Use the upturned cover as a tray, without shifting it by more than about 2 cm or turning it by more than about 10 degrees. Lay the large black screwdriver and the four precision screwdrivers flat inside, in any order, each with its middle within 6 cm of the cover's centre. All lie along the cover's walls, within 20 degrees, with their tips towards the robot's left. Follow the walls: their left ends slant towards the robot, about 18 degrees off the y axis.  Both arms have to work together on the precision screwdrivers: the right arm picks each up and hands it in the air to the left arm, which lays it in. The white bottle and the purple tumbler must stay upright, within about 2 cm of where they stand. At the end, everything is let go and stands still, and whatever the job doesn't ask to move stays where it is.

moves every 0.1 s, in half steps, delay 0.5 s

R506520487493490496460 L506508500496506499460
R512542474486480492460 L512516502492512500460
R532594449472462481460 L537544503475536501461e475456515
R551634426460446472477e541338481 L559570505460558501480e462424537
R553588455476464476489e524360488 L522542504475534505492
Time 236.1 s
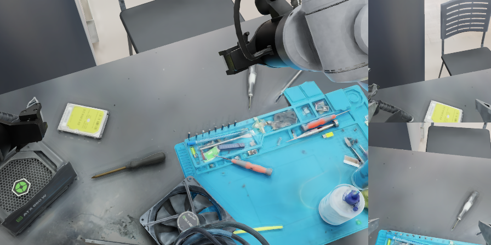C563 R531632348475582551590499544082e617606286 L440630320488556582599499515083e412625206

R563616442472450467500e495356509 L527548506471540512500
R581666418464434454500e461366534 L570584504454570515500
R591694406462426445500e433400555 L574610503443588529500e495328655
R603706401464424437500e410430571 L577630502437602544500e536316703
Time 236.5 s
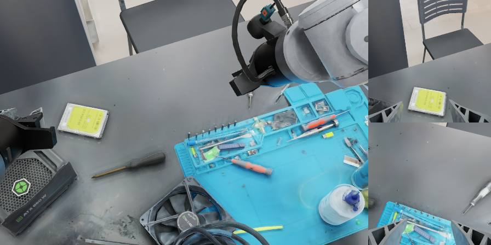C563 R532647339473591533577500564028e619599285 L450639320511570571599497488031e409619209

R590652431475446451500e420452560 L576660498434614562500e587330741
R548576471488478476500e445472536 L563678498437622577500e648346761
R508518502500494494500 L536670498450612585500e680378737
R501504502 L516652501463598583500e699420695
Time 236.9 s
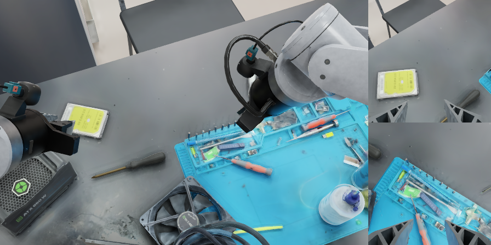C563 R535666329480597513555500583026e616584288 L461649322526580554592497460031e407604223

L503592509482556553500e641466609
Re479470506 L506542508496518520500
Re479470506 L498516506
R504496507 L500508500
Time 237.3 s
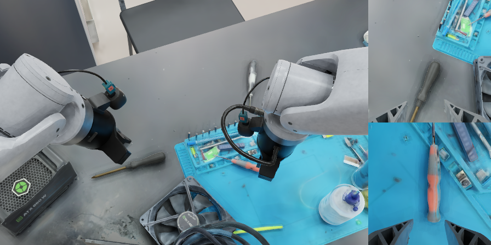C563 R546687320500600500534500594026e606576296 L480675321522597510552497415031e419589252

hold
R501502496
hold
hold
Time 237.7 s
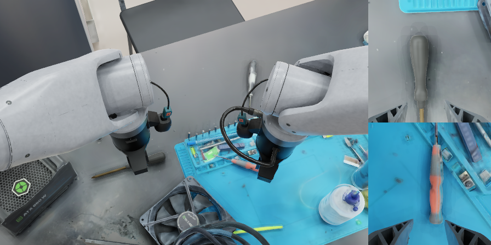C563 R546687320500600500533500594026e604574297 L481688322500600500530500404031e439583271

hold
hold
hold
hold
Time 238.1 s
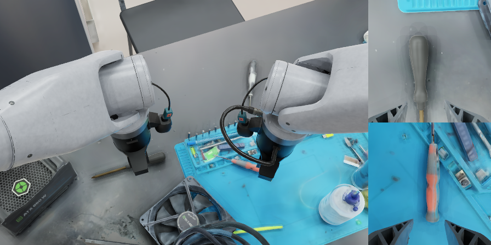C563 R547687320500600500534500594026e603573297 L480688322500600500529500404031e439583271

L499512502
L499522504
L499542504500496500500
L500554506500494500500
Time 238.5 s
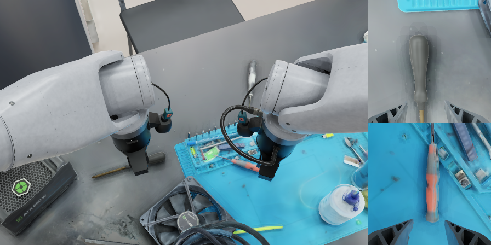C563 R546687320500600500534500594026e603573297 L480688322500600500529500404031e440584271

L502548499e520522510
L502536499e518510510
L498518501
L500510500
L501504498500500500469
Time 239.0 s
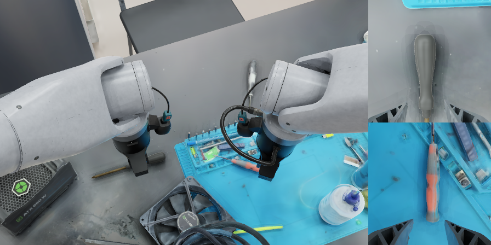C563 R546687320500600500534500594026e603573297 L480695324500600501531501405031e441587272

L501502498500500500469
L501500498498500499483
L501500498498498499485
L501500498500498500485
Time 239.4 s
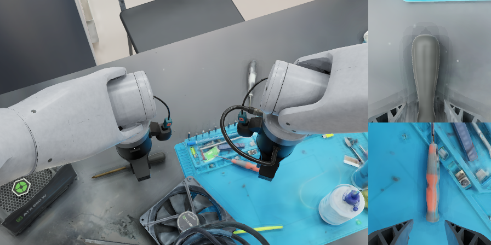C563 R546687320500600500534500594026e603573297 L480700324500600500532500405024e443590273

L502500499500500500485
L501484498
L500468500
L496436505
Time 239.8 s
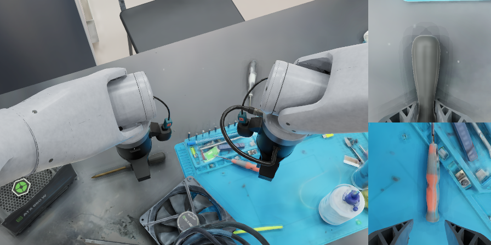C563 R546687320500600500534500594026e603573297 L480700324500600500532500405016e444590273

L499412504
L460400503502488499490e470418474
L419402499502478501490e454416459
L361424498503466503490
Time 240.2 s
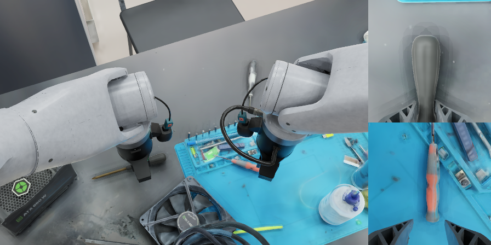C563 R546687320500600500534500594026e603573297 L480696323500600499532499405016e442585273

L340446490502456501490
L324474483502452501490
L327488486502452501490
L356498486500460500490e464494460
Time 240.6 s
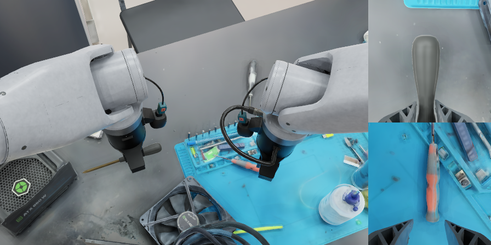C563 R546687320500600500534500594026e603573297 L469679322500600499541499409016e434575266

L388496490500470500490e480494475
L439494496501484502490
L477496501502494501490
L499496502
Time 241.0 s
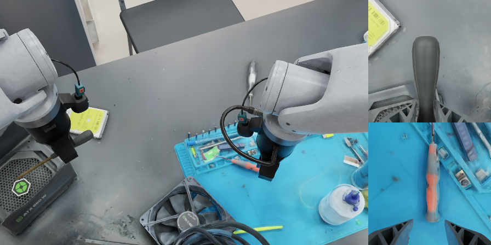C563 R546687320500600500534500594026e603573297 L440674320500600500565500424016e424570257

hold
L499496502
hold
hold
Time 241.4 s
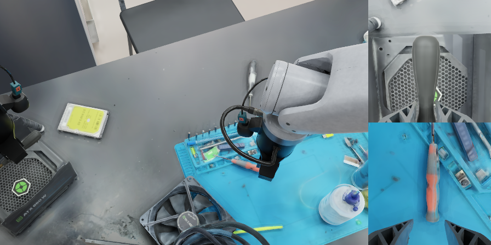C563 R546687320500600500534500594026e603573297 L426674318500600500575500433016e420570252

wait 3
L500502500
R501500502
R501516502 L499532502
R503532503500498500500e466488515 L499562502
R506548500e458494521 L502592494
R508552502 L503604497498498499490e516556532
R502546499 L504584495e517546528
R504538495 L500558494
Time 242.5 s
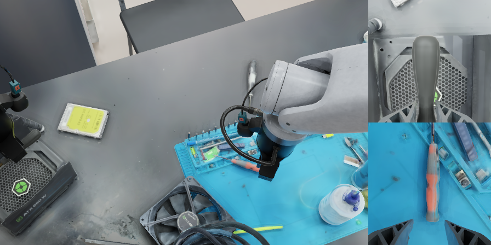C563 R546687321499600500534500594026e601573298 L425675319500600501575501434016e420572253

R502522499 L501530498
R502514499 L502516499
R500506500500500500474e488494505 L501506502500502500514
R500504500500500500474e489492503 L502504501500502500506
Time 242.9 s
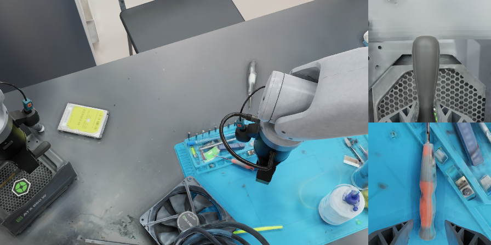C563 R547697321500600500533500594026e596574301 L425694319500600500576500435016e421581257

R501500502500498500484
R502500501500500500484
R502500501500500500484
hold
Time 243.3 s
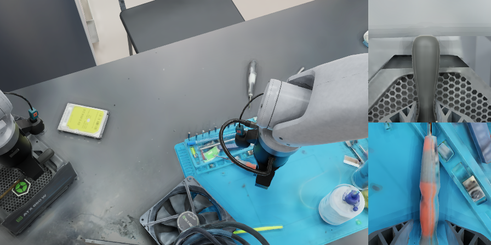C563 R547700320500600500533500594016e595576302 L425697319500600500576500435017e422583258

hold
R500490500 L500486500
R500478500 L500470500
R487452500495504503490 L497438503
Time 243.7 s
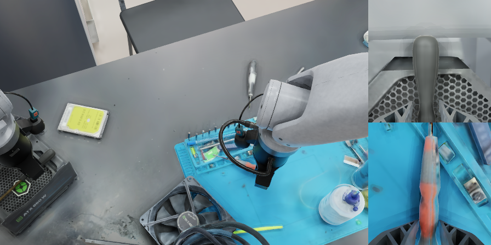C563 R547700321500600500532500595016e594574302 L426697318500600500575500434022e422582258

R473432500491510503490 L495416503
R415400506470528516490 L505404506505504504500
R363380505450542527490e445462509 L513404506507510506500
R341390522452548536490e432480517 L548422508516538511509
R342412520454546536490 L578440511525560516509
R374440510461538532490 L611454506533578514505
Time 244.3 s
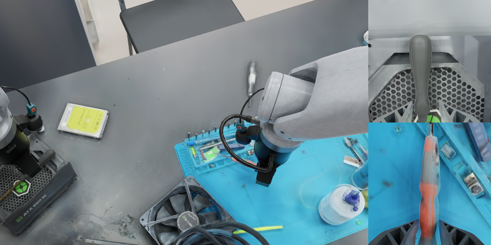C563 R543689319497599490539510591016e592570302 L426685318500600499575500433022e421575255

R400458506471530529490 L622456509540586514500
R450482500485516514490 L626458504542588506500e498460470
R486498498e475484501 L627460502542588500500
Re471476498 L621462501540586493500
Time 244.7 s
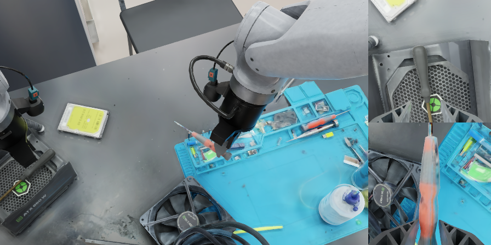C563 R515669320468588464558548566016e586567303 L434672320493599511556513418029e421565251

L623462501539588489500
L610466503536580484500
L601470503529572479500
Re476482497 L561482504517546484500e489524503
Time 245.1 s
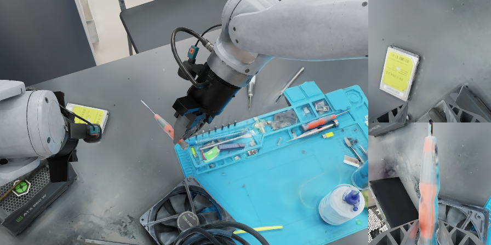C563 R502664321452577459558564550016e581570305 L460663323505590544494544410030e421558246

Re470478497 L530490505509524490500e491520503
L513494504504510495500
L501498504
hold
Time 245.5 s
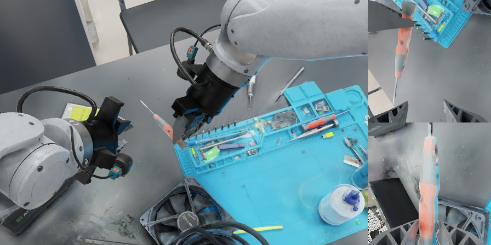C563 R502664321452578459559563551016e578567305 L486656323546573550454568443030e419557243

hold
hold
hold
hold
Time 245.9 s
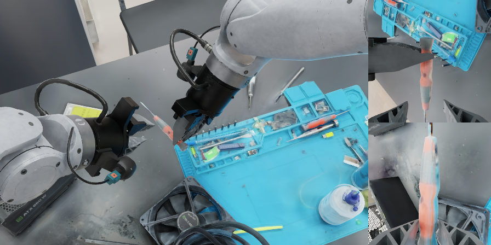C563 R502664320453578459559563551016e576565304 L490655323554570547450572451030e418560244

hold
hold
L508508507
L516518511
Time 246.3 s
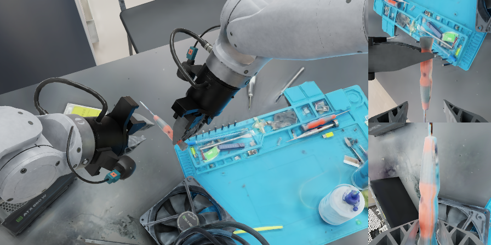C563 R502664321453578459559563551016e576565304 L489655324554570547450572451030e418560244

L525532520502502501500
Re480488498 L532542526
Re476484497 L529538521
L523528515
L512514510
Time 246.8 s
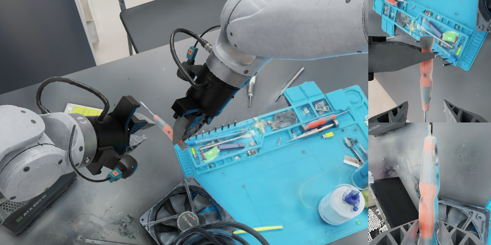C563 R502664321453578459559563551016e574564304 L491657325554570547450572451030e420562248

L507508506
Re482490497 L503502505502500501470
Re482490497 L501500502502500501470
L500498500500500500484
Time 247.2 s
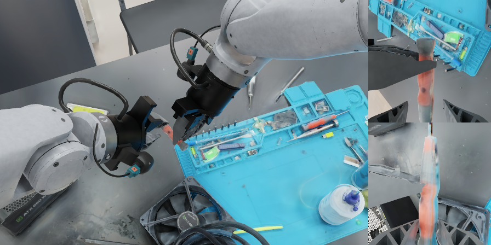C563 R502664321453578459559563551016e573563304 L496663329554570547450572452030e423565254

L500500500500500500487
L500500500500500500487
L500498500500500500487
R501500502500500500514
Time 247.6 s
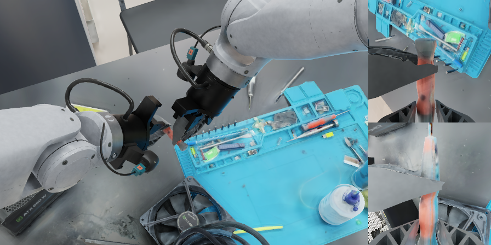C563 R502664320453578459559563551016e572562304 L497664330554570547450572452014e424566256

R501500502500500500511
R499500502500500500509
hold
hold
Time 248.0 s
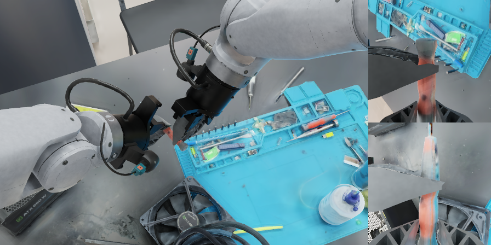C563 R502664320453578459559563551016e571562304 L497664330554570547450572452014e424566256

hold
R507490506 L498500499
R514480510
R535476544507514496500 L476504495494484507490
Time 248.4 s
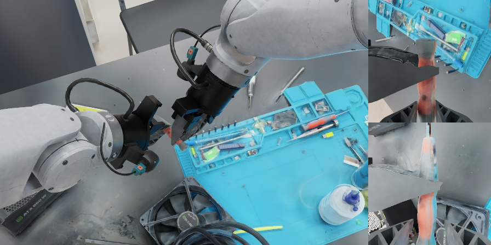C563 R502664321453578459558563551026e571561303 L497664330554570547450572452014e424566255

R554478570515524492500 L453508490488468513490
R581500608524542482500e525464480 L422510481478444518490
R595522635533558474500e516470482 L397512474469426520490
R603548637533562466500 L391510467462420516490
R595562630532562464500 L386510468459416511490
R591582627527560458500 L383510473457414504490e485514494
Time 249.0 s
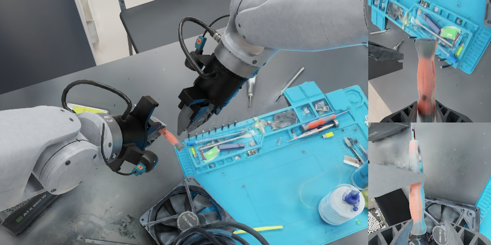C563 R511661332452583471568556547026e574558302 L489666328539577550455564437014e424564254

R591594623521558456500e513600539 L382510475457414498490e487522496
R577594604516548461500e536632542 L382514475459414490490
R566588593510548472500e517644534 L380516475461414484490
R541568550503530484500 L390516478466422481490
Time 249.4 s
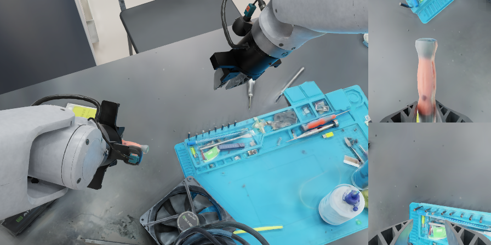C563 R530670361470595512594528519026e575560302 L465669321502593536499536407014e423562252

R512546514499512496500 L402516479472432481490
R499520502 L435512487484456489490
R498508499e521522500 L462508495493478496490e505498504
Re523518499 L489504497497492497490e508490507
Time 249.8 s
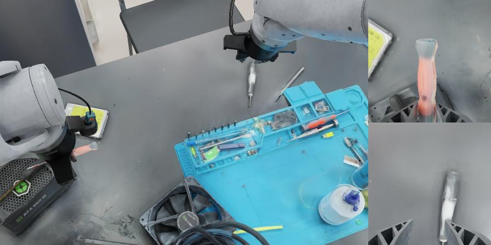C563 R545684382501596528599502490026e574573307 L445671315497600507551508415014e420565251

R499504496 L489500501
R503502497
hold
hold
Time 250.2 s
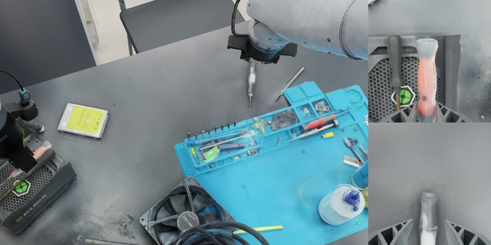C563 R546690384505596528599499486026e574583308 L432674312507600494577491437014e418569250

hold
hold
hold
hold
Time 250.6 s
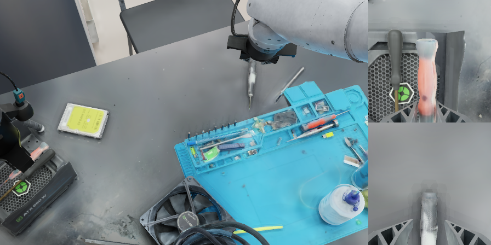C563 R547690384504596527599500484026e576585308 L431674312507600494577491437014e419568251

R501502498
L500500500500502500490
R500512500 L501532498
R501522504e513536500 L503564497500504500490
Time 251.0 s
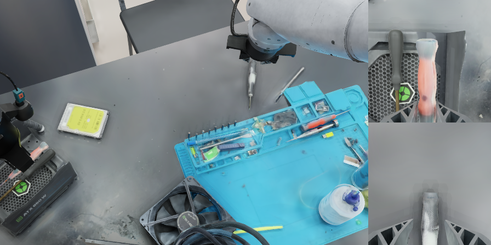C563 R546690383504596527599500485026e576586308 L431674312507600494577491437014e419569251

R500536508500498500500e509552498 L507596490e510544530
R503546505 L509606490e514554531
R503542503 L504586487
R498530506 L506560487
R497518503e501530496 L505530497
R498512501e509526497 L505516497
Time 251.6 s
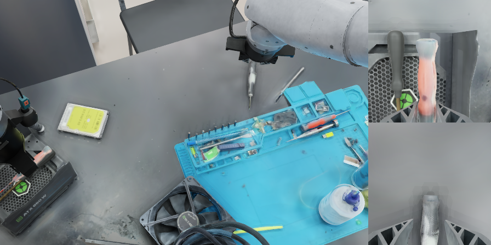C563 R546693385504596528599500486026e576590308 L431684313507600496576492436014e420573253

R499508498499502504473 L504506499500502500514
R502504499500502500473 L502504499500502500506
R502500501500500500483
R498502499500500500483
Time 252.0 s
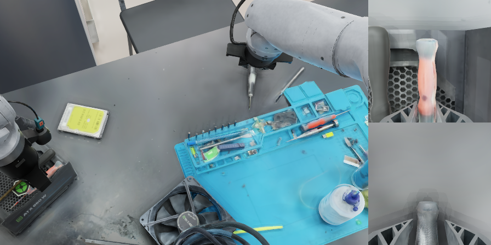C563 R547699386505596528599499486026e575596308 L432697311506600494576492436014e421580257

R498502499500500500483
hold
hold
R500488500 L501484498
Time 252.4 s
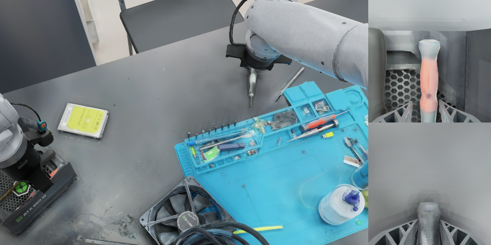C563 R547700386504596527599500485017e576599308 L432697311506600495576492435020e422581257

R500478500 L501468498
R496452499501498502490 L498438501
R493434496503498505490 L498416501
R463416464503490518490e584452483 L515400505497490495500
R438408429504482530490e609452470 L534398506495482490500
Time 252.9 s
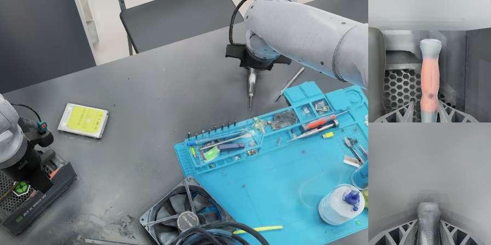C563 R547700385505596527599499486017e577597308 L432696311506600494575491435020e421579256

R416418398502478542490 L589410510488458476510
R410432383503474547490 L634424511482438461510e506486502
R403442371498472548490 L656438509485432452506e503486497
R405446371495472546490 L658444508488428450500
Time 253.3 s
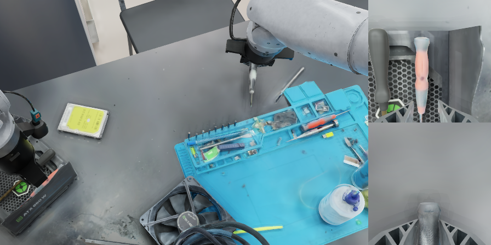C563 R541687379495596528599507492017e587591305 L435680310509599492578488439020e421572254

R402448373495472546490e552520465 L674442506491420445500
R402450373493472544490e538528472 L688438506495412438500e486470462
R420464389489476536490 L666444502498420445500e478482460
R437470410490480528490 L631456493499434456500e472502460
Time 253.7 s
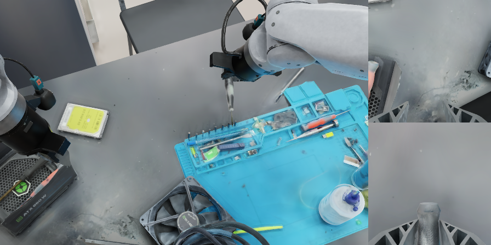C563 R521675354460589523591539510017e604587298 L460666312538592492589461476029e420567252

R467484450495490515490 L563478485498470479500
R487494480498496506490 L517492491500494494500
R499498498
hold
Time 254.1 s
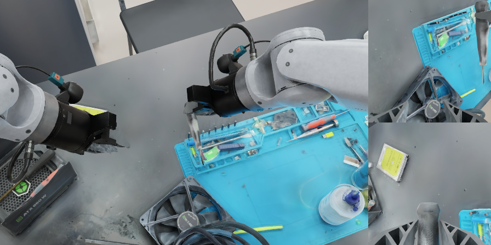C563 R502665331433573508573564523017e611590294 L490656315565573519572432516029e419565248

hold
hold
L507508504
L516518509502502501500
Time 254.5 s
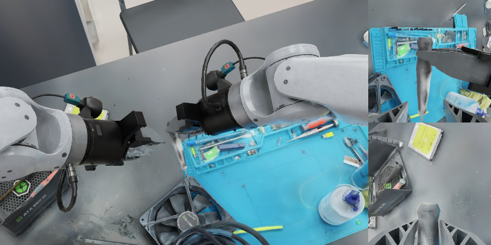C563 R499664326429570505569568524017e612591293 L496654313568569524566428522029e417565245

L530536513
L539546516502504501500e510546536
L534540510e504548528
L529528509
L517516505
L510510501
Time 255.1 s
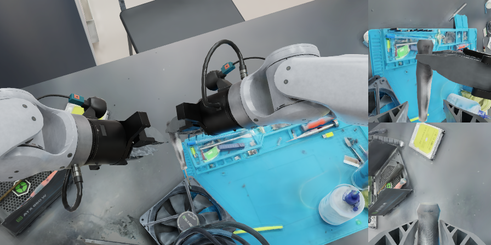C563 R499664326429570505569568524017e612591293 L498658316568569524566428520029e418567248

L504502501502500501471e494516498
L502500501502500501471e493514496
L502500501501500498484
L502500501498500499487
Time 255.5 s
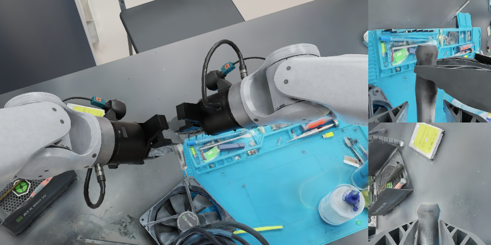C563 R499664326429570505569568524017e612591293 L504664317568570523567428519029e419574253

L502498501498500499487
L502500501500500500487
R501500498500500500514 L500500500
R501500498500500500510
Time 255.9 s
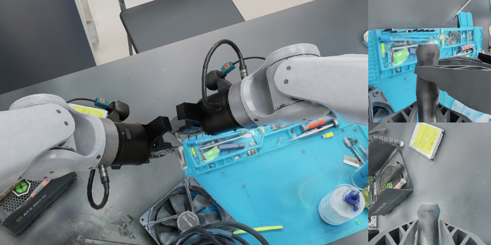C563 R499664326429570505569568524017e612591293 L504665317568570524567428518014e419575253

R500500500500500500508
hold
hold
hold
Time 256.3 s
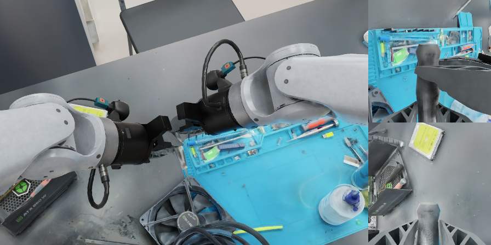C563 R499664326429570505569568524018e612591293 L504665318568570524567428519014e419575253

R509490498
R519482499 L496500499500502500490
R548476502500488494489 L462504501497512511490
R571472507501476490489 L429508506496522522490
R604488529508450479494 L380510518497536539490e505494504
R628508538512426468500 L346514519496548549490e511498512
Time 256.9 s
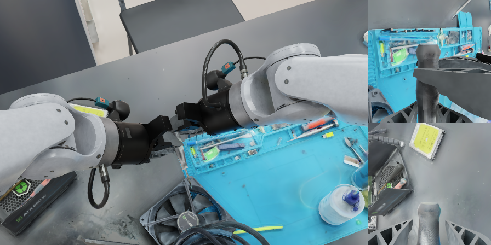C563 R500663326429570505569568524027e613590292 L504664318568570524567428519014e419575253

R633528550517416463500 L331512527501548552490
R632542548522408463500 L333516521505550554490
R660556546530390455500e421424547 L335514520510550551490
R691564553538374449500e425428540 L326514517513552554490
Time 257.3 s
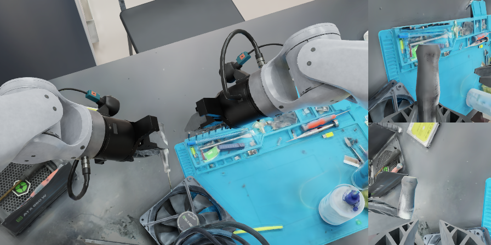C563 R514660325436576490567562542017e615587290 L490667316559581508580441507014e420573254

R716578552545362447500e449442524 L326512515518550551490
R729586552551360448500e479460506 L328512516523550551490e502462486
R704586544546378459500e509482490 L377508507517534534490e502466486
R659578533538404476500 L421504499510522522490
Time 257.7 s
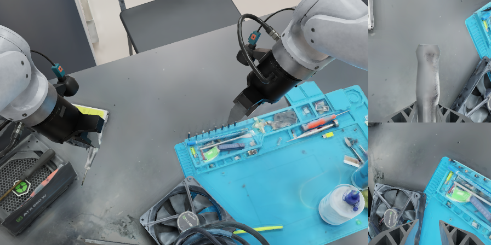C563 R533667335459589478544540580017e609581295 L452671320520598495592480468014e423571256

R576554510519456493500 L462500501507512511490
R528536498506486500500 L485498500
R509520498502494501500 L498496501
R506510493 L498498501e507492504
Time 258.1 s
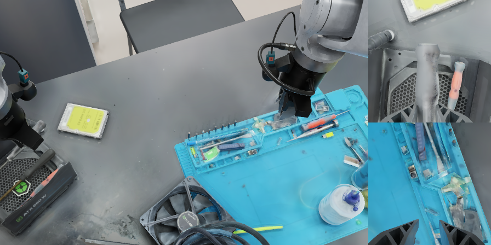C563 R568683345498600494473505596017e605576296 L423674323490599507579512440013e423566255

R502504499 L496498501e507492504
R502504499 L495496503
R502504499
R501502498
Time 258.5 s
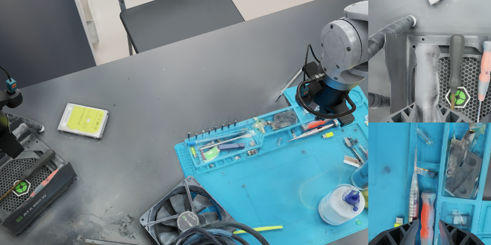C563 R575689346500600500460499592017e608577295 L420674323488599510577515438013e423565254

R501502498
hold
hold
hold
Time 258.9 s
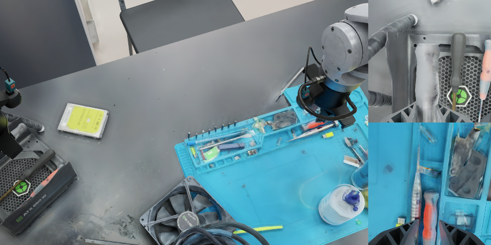C563 R575689346500600500460500592017e608577295 L419673323488599510577516438013e424564254

L500502500
R502502501
R504512501500504500500 L497534503500502500490
R503522503 L493564508
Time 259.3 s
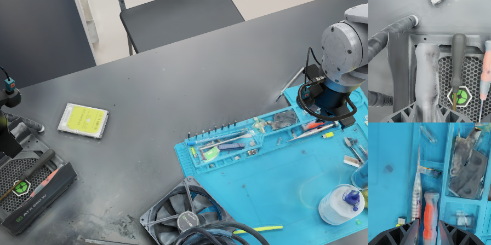C563 R575689346500600500460500592017e608577295 L419673323488599510577516438013e424564254

R501536502 L492594506498502501490
R497542503 L489606507
R498536499 L493588502
R498528499 L494560498
R499518498 L497530503
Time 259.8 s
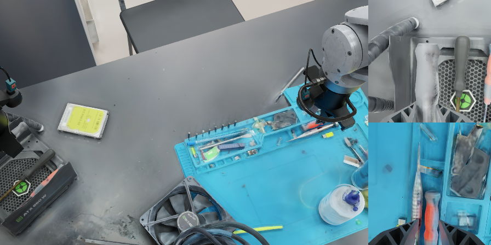C563 R576691346500600500462500592017e607578295 L418679324488599511577516438013e425568256

R499512498 L500516500
R499508496498502499484 L502506501500502500514
R499506496498502499484 L502504501501502498506
R500506494498500499486
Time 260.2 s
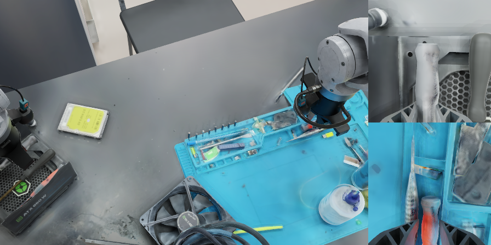C563 R576699347500600501462499592016e605581297 L416696326487599510576516437013e426579261

R500506494498498499486 L499502498
R500506494498498499486 L499502496
R500506494 L499502498
R500506494
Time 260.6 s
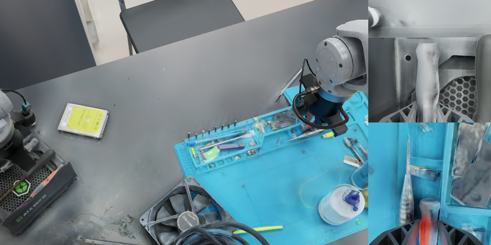C563 R576699347500600501463499593015e605582298 L417697326488599511576516437021e427581262

R500496494 L498486499
R500484494 L500468500
R495458494498502499490 L499436502
R492440500498506499490 L499416502
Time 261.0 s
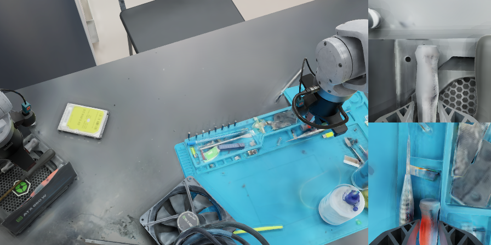C563 R576699347500600501463499593015e605582298 L417697326488599510576516437019e426580262

R450424493490530499490 L510404503499494498500
R413416483482552497490 L523402499495490494500
R367426477473568498490 L574418491487474480511
R348442469466580500490 L618436483481458467511
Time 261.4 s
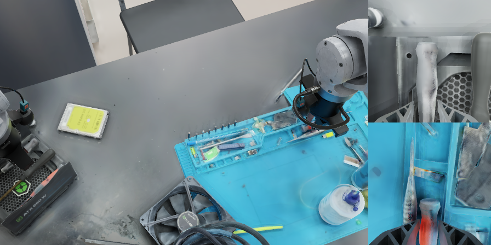C563 R575694345501600498463502593015e605580298 L417689325488599510576515436019e426575260

R341456465465582506490 L648450479482450457506
R342460461465584513490 L659456478483446451500
R347460461469586520490 L662458473487444446500e491480481
R349460461470588522490 L659460470491446447500
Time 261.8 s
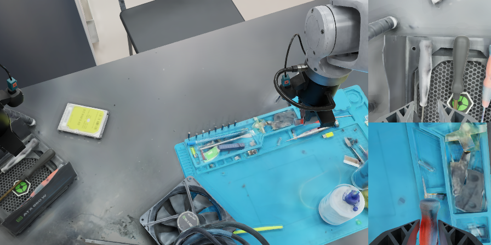C563 R557680340498598481508519598015e600577300 L427672322498600500586501449026e426567257

R343454459471596527490e489452495 L663458465498442445500
R324446452467608532490e498452491 L670456461501438442500
R352454456471596527490e503458490 L639464460502450452500
R386462462474584517490e507468492 L608472467505462464500
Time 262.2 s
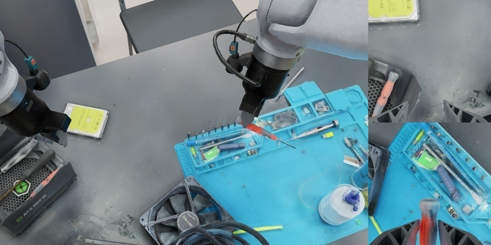C563 R530673333476591467550541576015e593578303 L456665318531595495593468482029e425564255

R433478472479556506490e506480493 L560484480504480480500e469526472
R474490482487528500490 L525492487502494492500e474526482
R495496496 L508496500
R499496504 L505500497
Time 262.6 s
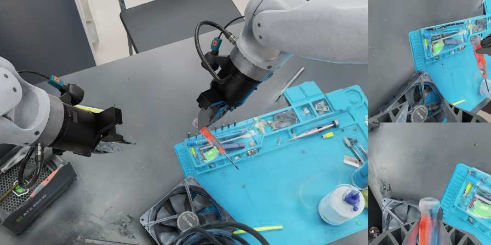C563 R508667329449582473566557548015e592575303 L488657313563576516574435517029e421561248

R499496504
R499496504
R499496504
hold
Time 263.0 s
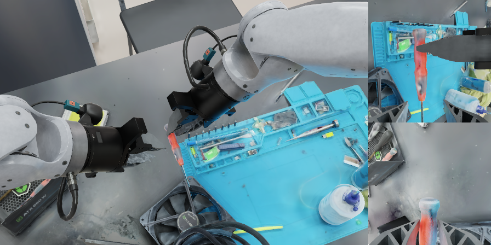C563 R500665325441578479574563525015e593572302 L496654311568569524565428523029e416563244

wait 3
L507510504
L514520510
L527536514
L536546519e509550538
L534542512e502554528
L528530510
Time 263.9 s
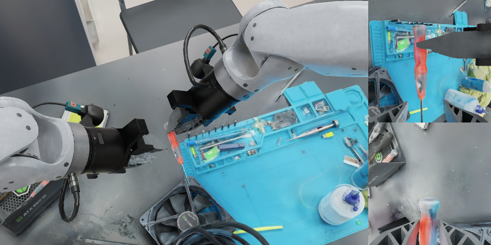C563 R499664325441578479574563525015e593572302 L497655311568569524565428523029e417565245

L517516507
L510508503
L504502501498498499470e493518496
L504500501498500499470e491516495
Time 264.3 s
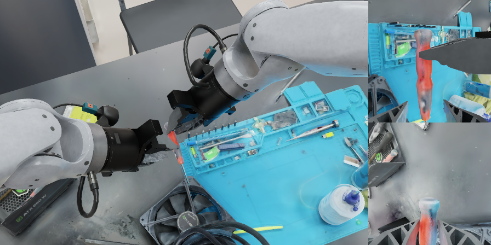C563 R499664325441578480574563525015e593572302 L502663314568569524566428523029e418570250

L502498501501500498484
L502498501501500498488
L500498500500500500488
L500498500500500500488
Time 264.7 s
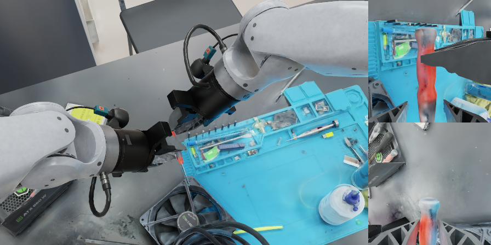C563 R499664325441578480574563525015e593572302 L505665315568570524566428524014e419574252

R500500500500500500514
R500500500500500500513
R500500500500500500510
hold
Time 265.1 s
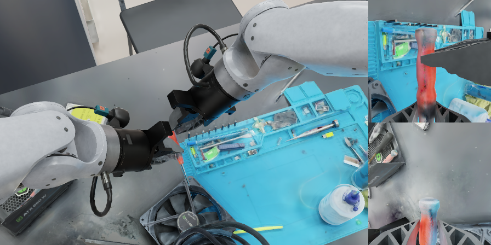C563 R499664325441578480574563525015e593572302 L505665315568570524565428524012e418576252

hold
hold
R508490502
R515480505 L498502499
R548474512502486494491 L464504502497514510490
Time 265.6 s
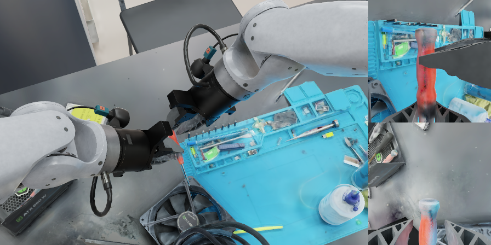C563 R499664325441578480574563525026e593571302 L505665315568569524565428523012e418575252

R576474518505474491491 L430508502495526517490
R616492539513452483495e519506493 L378512516497538532490e498502499
R646510542518430476500 L347516515496550541490e504508507
R667536543523416471500 L332514525502550542490
R696554542532398464500e454466507 L333516521505552545490
R722568545540382464500e470468502 L334516519508554544490
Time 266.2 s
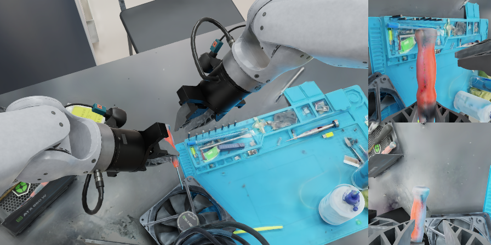C563 R509660327446580475573560534018e595570301 L498666314566574515572433518012e418575252

R746576542544370463500e493472494 L318514515512558550490
R751584539546366470500e529484481 L311514512517562549490e519468508
R740590536544372478500 L309514512520564546490e511468499
R682584519532404491500e562514473 L360508506515542534490
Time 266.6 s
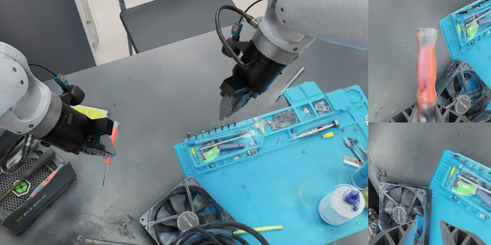C563 R532665335470591472553541574018e595568300 L462670317539592493590461481012e421573254

R619570506520440502500e555524477 L416506502511524520490
R554544501509472505500 L462502501506512508490
R523528494501494502500 L485500500
R505512497
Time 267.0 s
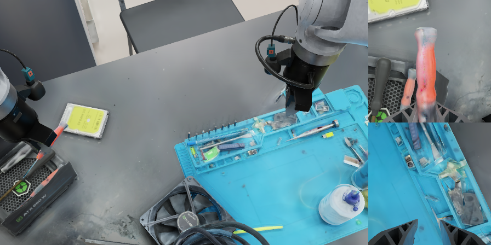C563 R569679345500600491490509599018e596566299 L430673319509600495582490444012e424569256

R503506497
R501504498
R501504498
R501502498
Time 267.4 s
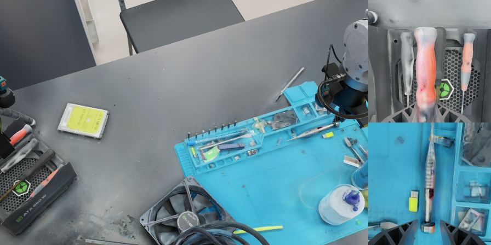C563 R584689346500600500463500593018e604569296 L420673320500600500577500436012e423567255

R501502498
hold
R502502499
L501502498
R502512499500504500500 L500534500500498500490
R504524499500506500500 L502566501
R504536499 L504594495
R502542501 L505604497498498499490
R500536500 L503584497
R498528499 L503560497
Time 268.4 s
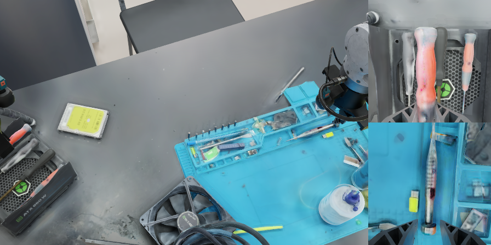C563 R584690346500600500464500593018e604570296 L419675320500600501577501436012e424570256

R498518499 L502530501
R498510499 L504514501
R498504501500502500482 L503504503502500501514
R497500503500502500482 L501502502502500501507
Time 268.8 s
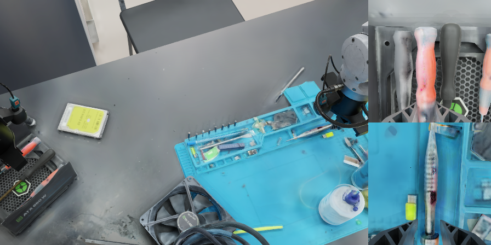C563 R585697346500600500466500594018e603574298 L420694319500600499578500437012e424579260

R500500500500500500486
R500500500500500500486
R500500500500500500486
hold
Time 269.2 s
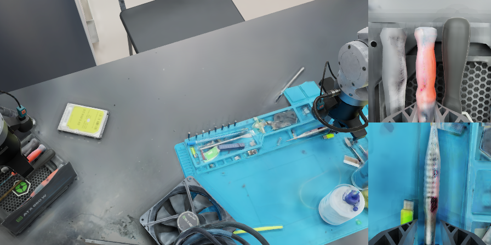C563 R585700346500600500466500594015e602576299 L420698320499600500578500437014e425583261

hold
R500490500 L500484500
R500478500 L500468500
R496454501498502499490 L499436502
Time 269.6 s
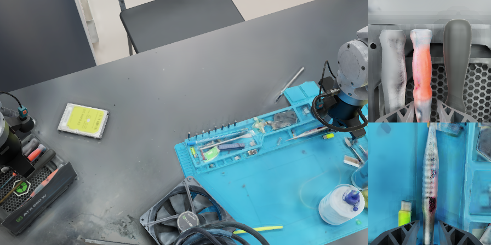C563 R585700346500600500467500594015e601576299 L420698320499600500578500437019e425583261

R491438502498504499490 L500416500
R452424492492520498490 L505404504502506501500
R416418479483536495490 L513404504503512503500
R367428471475546499490 L546424505513536512511
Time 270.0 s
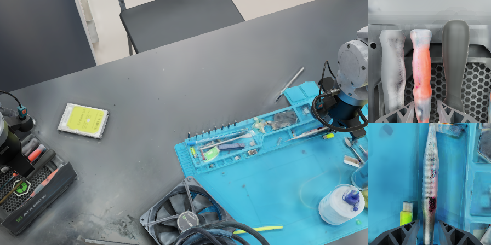C563 R585698345500600500466500594015e602574298 L420695320500600500578500437019e424580260

R346444464469556499490 L579442507521558519511e496440465
R339456458464558502490 L613456505528576517507e494450463
R338462456465558504490 L629460507535586515500
R338462456466558509490 L635462503539590510500
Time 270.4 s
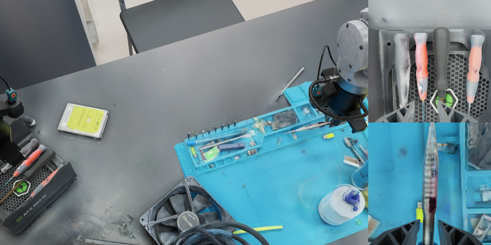C563 R577685341502600491482509598015e599569298 L421678320499600501575501434019e423569256

R340462456467560513490 L633462502541590504500
R346464456470560518490 L630464499538590497500
R352466456473556521490 L628466498538588492500
R396474465480540517490e483488501 L619468500536582486500
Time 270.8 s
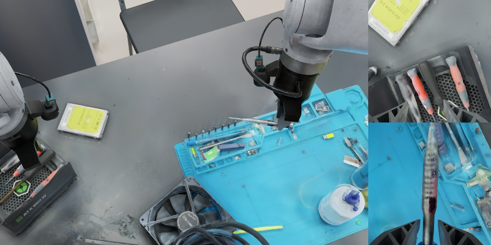C563 R544674332490594467526534590015e589569302 L441668323491596525531527409030e423559249

R427480472486528512490e473470500 L618470497531582480500e484522497
R469492491498512501490 L584480500522560483500e488526505
R492496498 L553488503512538487500
L524494503506518493500
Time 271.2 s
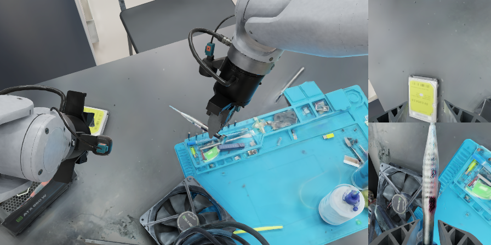C563 R512667324462582458555557562014e584572305 L469660325520583551471555422030e422555245

Re490488499 L506502502
Re490490499
hold
hold
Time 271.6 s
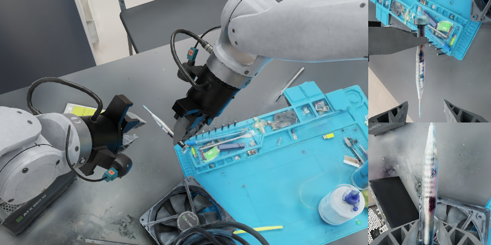C563 R503664320453578458559563551014e581570305 L488654325554570548449572453030e420557245

hold
L509512505
L516522511
L523536519498498499500
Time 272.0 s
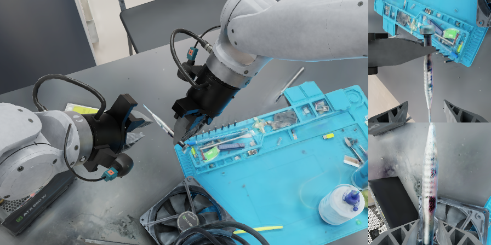C563 R503664321453578459559562551014e581569305 L489654325554569548449572453030e421558246

Re478480498 L530546526
Re471476498 L529542521
L523530515
L514516510
L507510504
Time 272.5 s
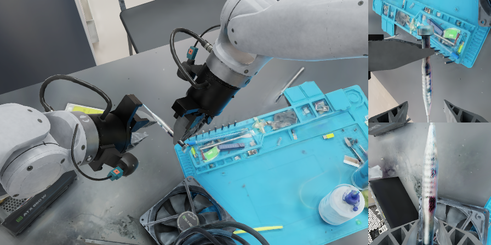C563 R502664321453578459559563551014e580568305 L491658327554569548449572453030e422560250

Re478484498 L501504502501500498470
Re480484498 L501500502501500498470
L500500500498500499484
L498500499498500499490
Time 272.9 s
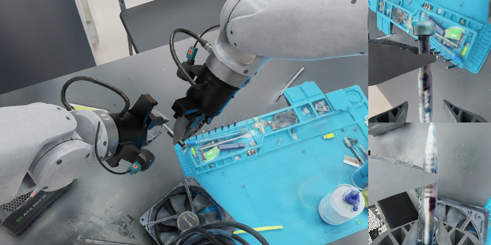C563 R502664321453578459559562552014e577566305 L496664331554569548449572453030e426564256

L498500499500500500490
L500500500500500500490
R500500500499500502514
R500500500499500502513
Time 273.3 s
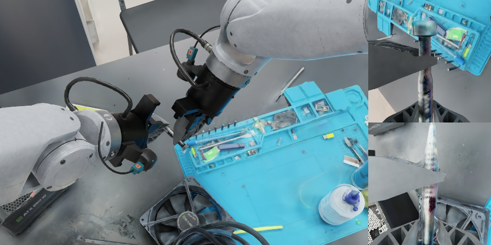C563 R502664320453578459559563551015e576565304 L496665331555569548450572453011e426565257

R500500500500500500510
hold
hold
hold
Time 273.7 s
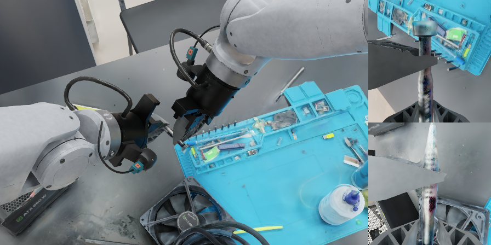C563 R502664320453578459558563551016e575565304 L496665331555569548450572453011e426565257

R507490506 L498500499
R513480512 L496500499499498502490
R528462525 L473504494494480507490
R540450535e510470486 L451504490488466511490
R546450541e506468485 L417508477478444517490
R551458540 L390508471469424520490
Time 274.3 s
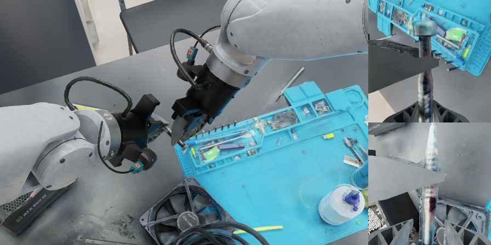C563 R503664321453578458558563552026e576564304 L496665331555569547450572453011e426565256

R545470532 L381508465464416514490
R540480528 L379506466464414510490e480504482
R535486523e489486495 L376510467460414503490e478516483
R531486522e480482496 L378512470459414496490
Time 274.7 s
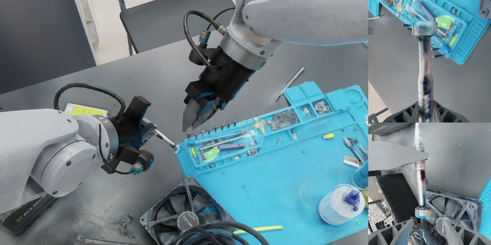C563 R510655326453577458558563551026e578561302 L485667329535578552460563433011e425563254

R523492515 L373512472462412489490
R510496509 L373512472465412485490
Re475490499 L388510477473426486490
Re470486497 L408512481480440484490
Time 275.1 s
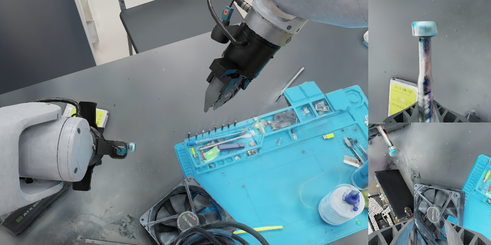C563 R518651331452577458558564551026e580559301 L459670320498594535509535407011e422562250

L443508487488462490490
L470504495495484496490e508490507
L494502498e514484510
Re484494499 L491498502
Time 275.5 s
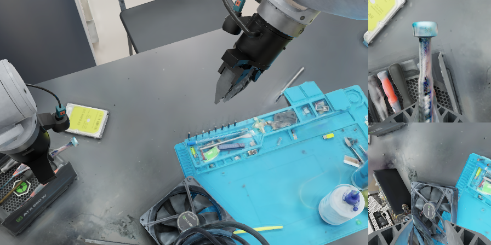C563 R521649333452577459558564551026e578557301 L435672313495600506564508424011e418566248

Re484494499 L497498503
L497498503
L498498501
L499498502
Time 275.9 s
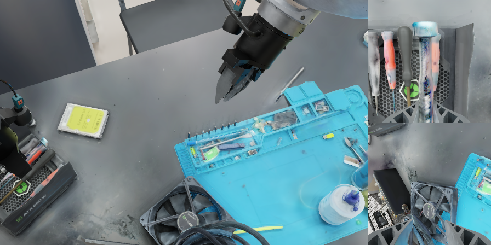C563 R521650334453578459558563552026e574555300 L428674311501600500576499436011e418567248

hold
hold
hold
hold
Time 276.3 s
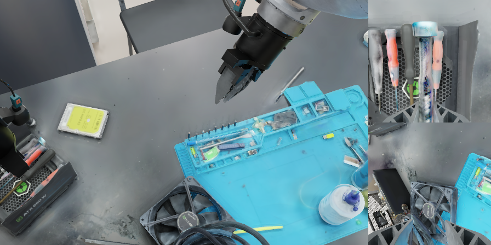C563 R521650334453578459558563552026e573555300 L428674312501600500576499436011e418566248

hold
hold
L500502500
L499532502
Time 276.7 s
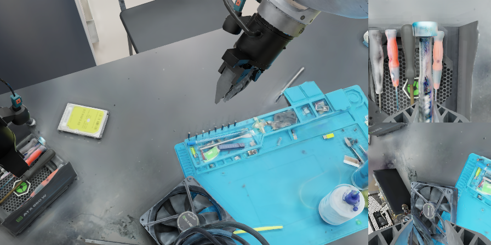C563 R521649334453578459558563552026e573555300 L428674312500600500576500435011e418567249

L499564502e511528526
L504596495e513546535
L500608494
L501588490
L502560492
L502530499
L502516499
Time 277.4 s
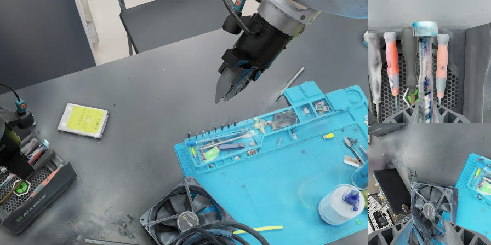C563 R521649334453578459558563551026e573555300 L427684313500600501576501435011e419571252

L502506501500500500514
L502504499500500500506
hold
L502502499
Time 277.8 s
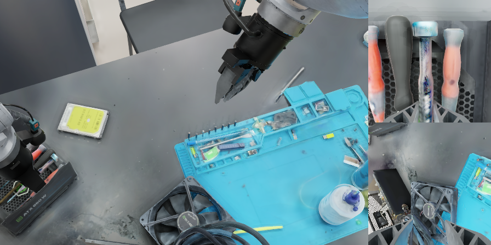C563 R521649334453578459558563551026e573555300 L427697312500600500576500435011e421579256

hold
hold
hold
L500486500
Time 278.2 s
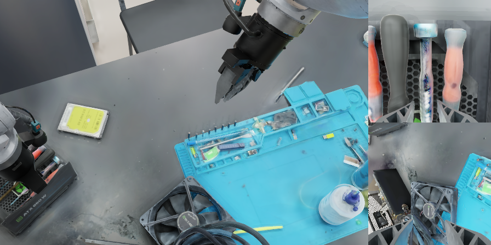C563 R521649334453578459558563551026e573555300 L427697312500600500576500435017e421579256

L500470500
L498432501
L496404501
L496390505
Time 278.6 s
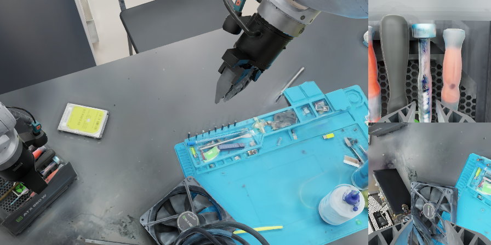C563 R521649334453578459558563551026e573555300 L428697312500600500576500435017e421578256

L497392503
L497410503502500501533
L494426505502500501533
L496460501502500501520e511468493
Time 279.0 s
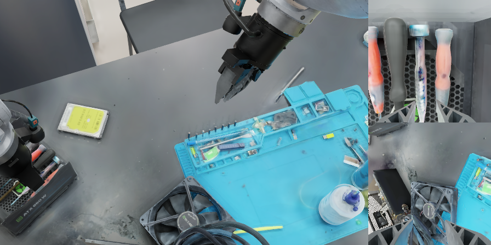C563 R521649334453578459558563551026e573555300 L428683312500600499576499435017e420571253

L496484501e509482498
L497498497
hold
hold
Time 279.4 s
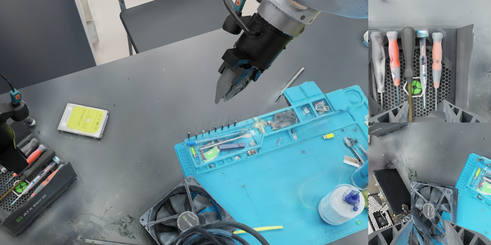C563 R521649334453578459558563551026e573555300 L428667312501600500576499435047e420562248

hold
hold
hold
hold
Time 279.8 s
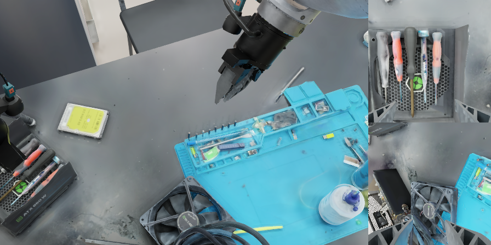C563 R521649334453578459558563551026e573555300 L428666312500600500576500435049e421559248

hold
hold
hold
hold
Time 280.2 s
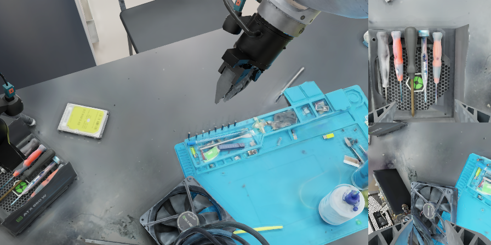C563 R521649334453578459558563551026e573555300 L428666312500600500576500435049e421559248

hold
hold
hold
hold
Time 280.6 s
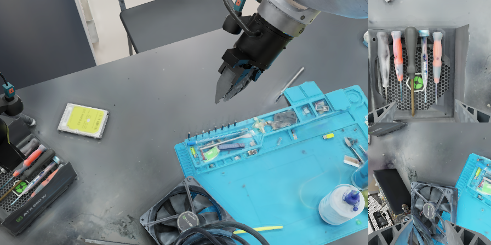C563 R521649334453578459558563551026e573555300 L428666312500600500576500435049e421559248

done
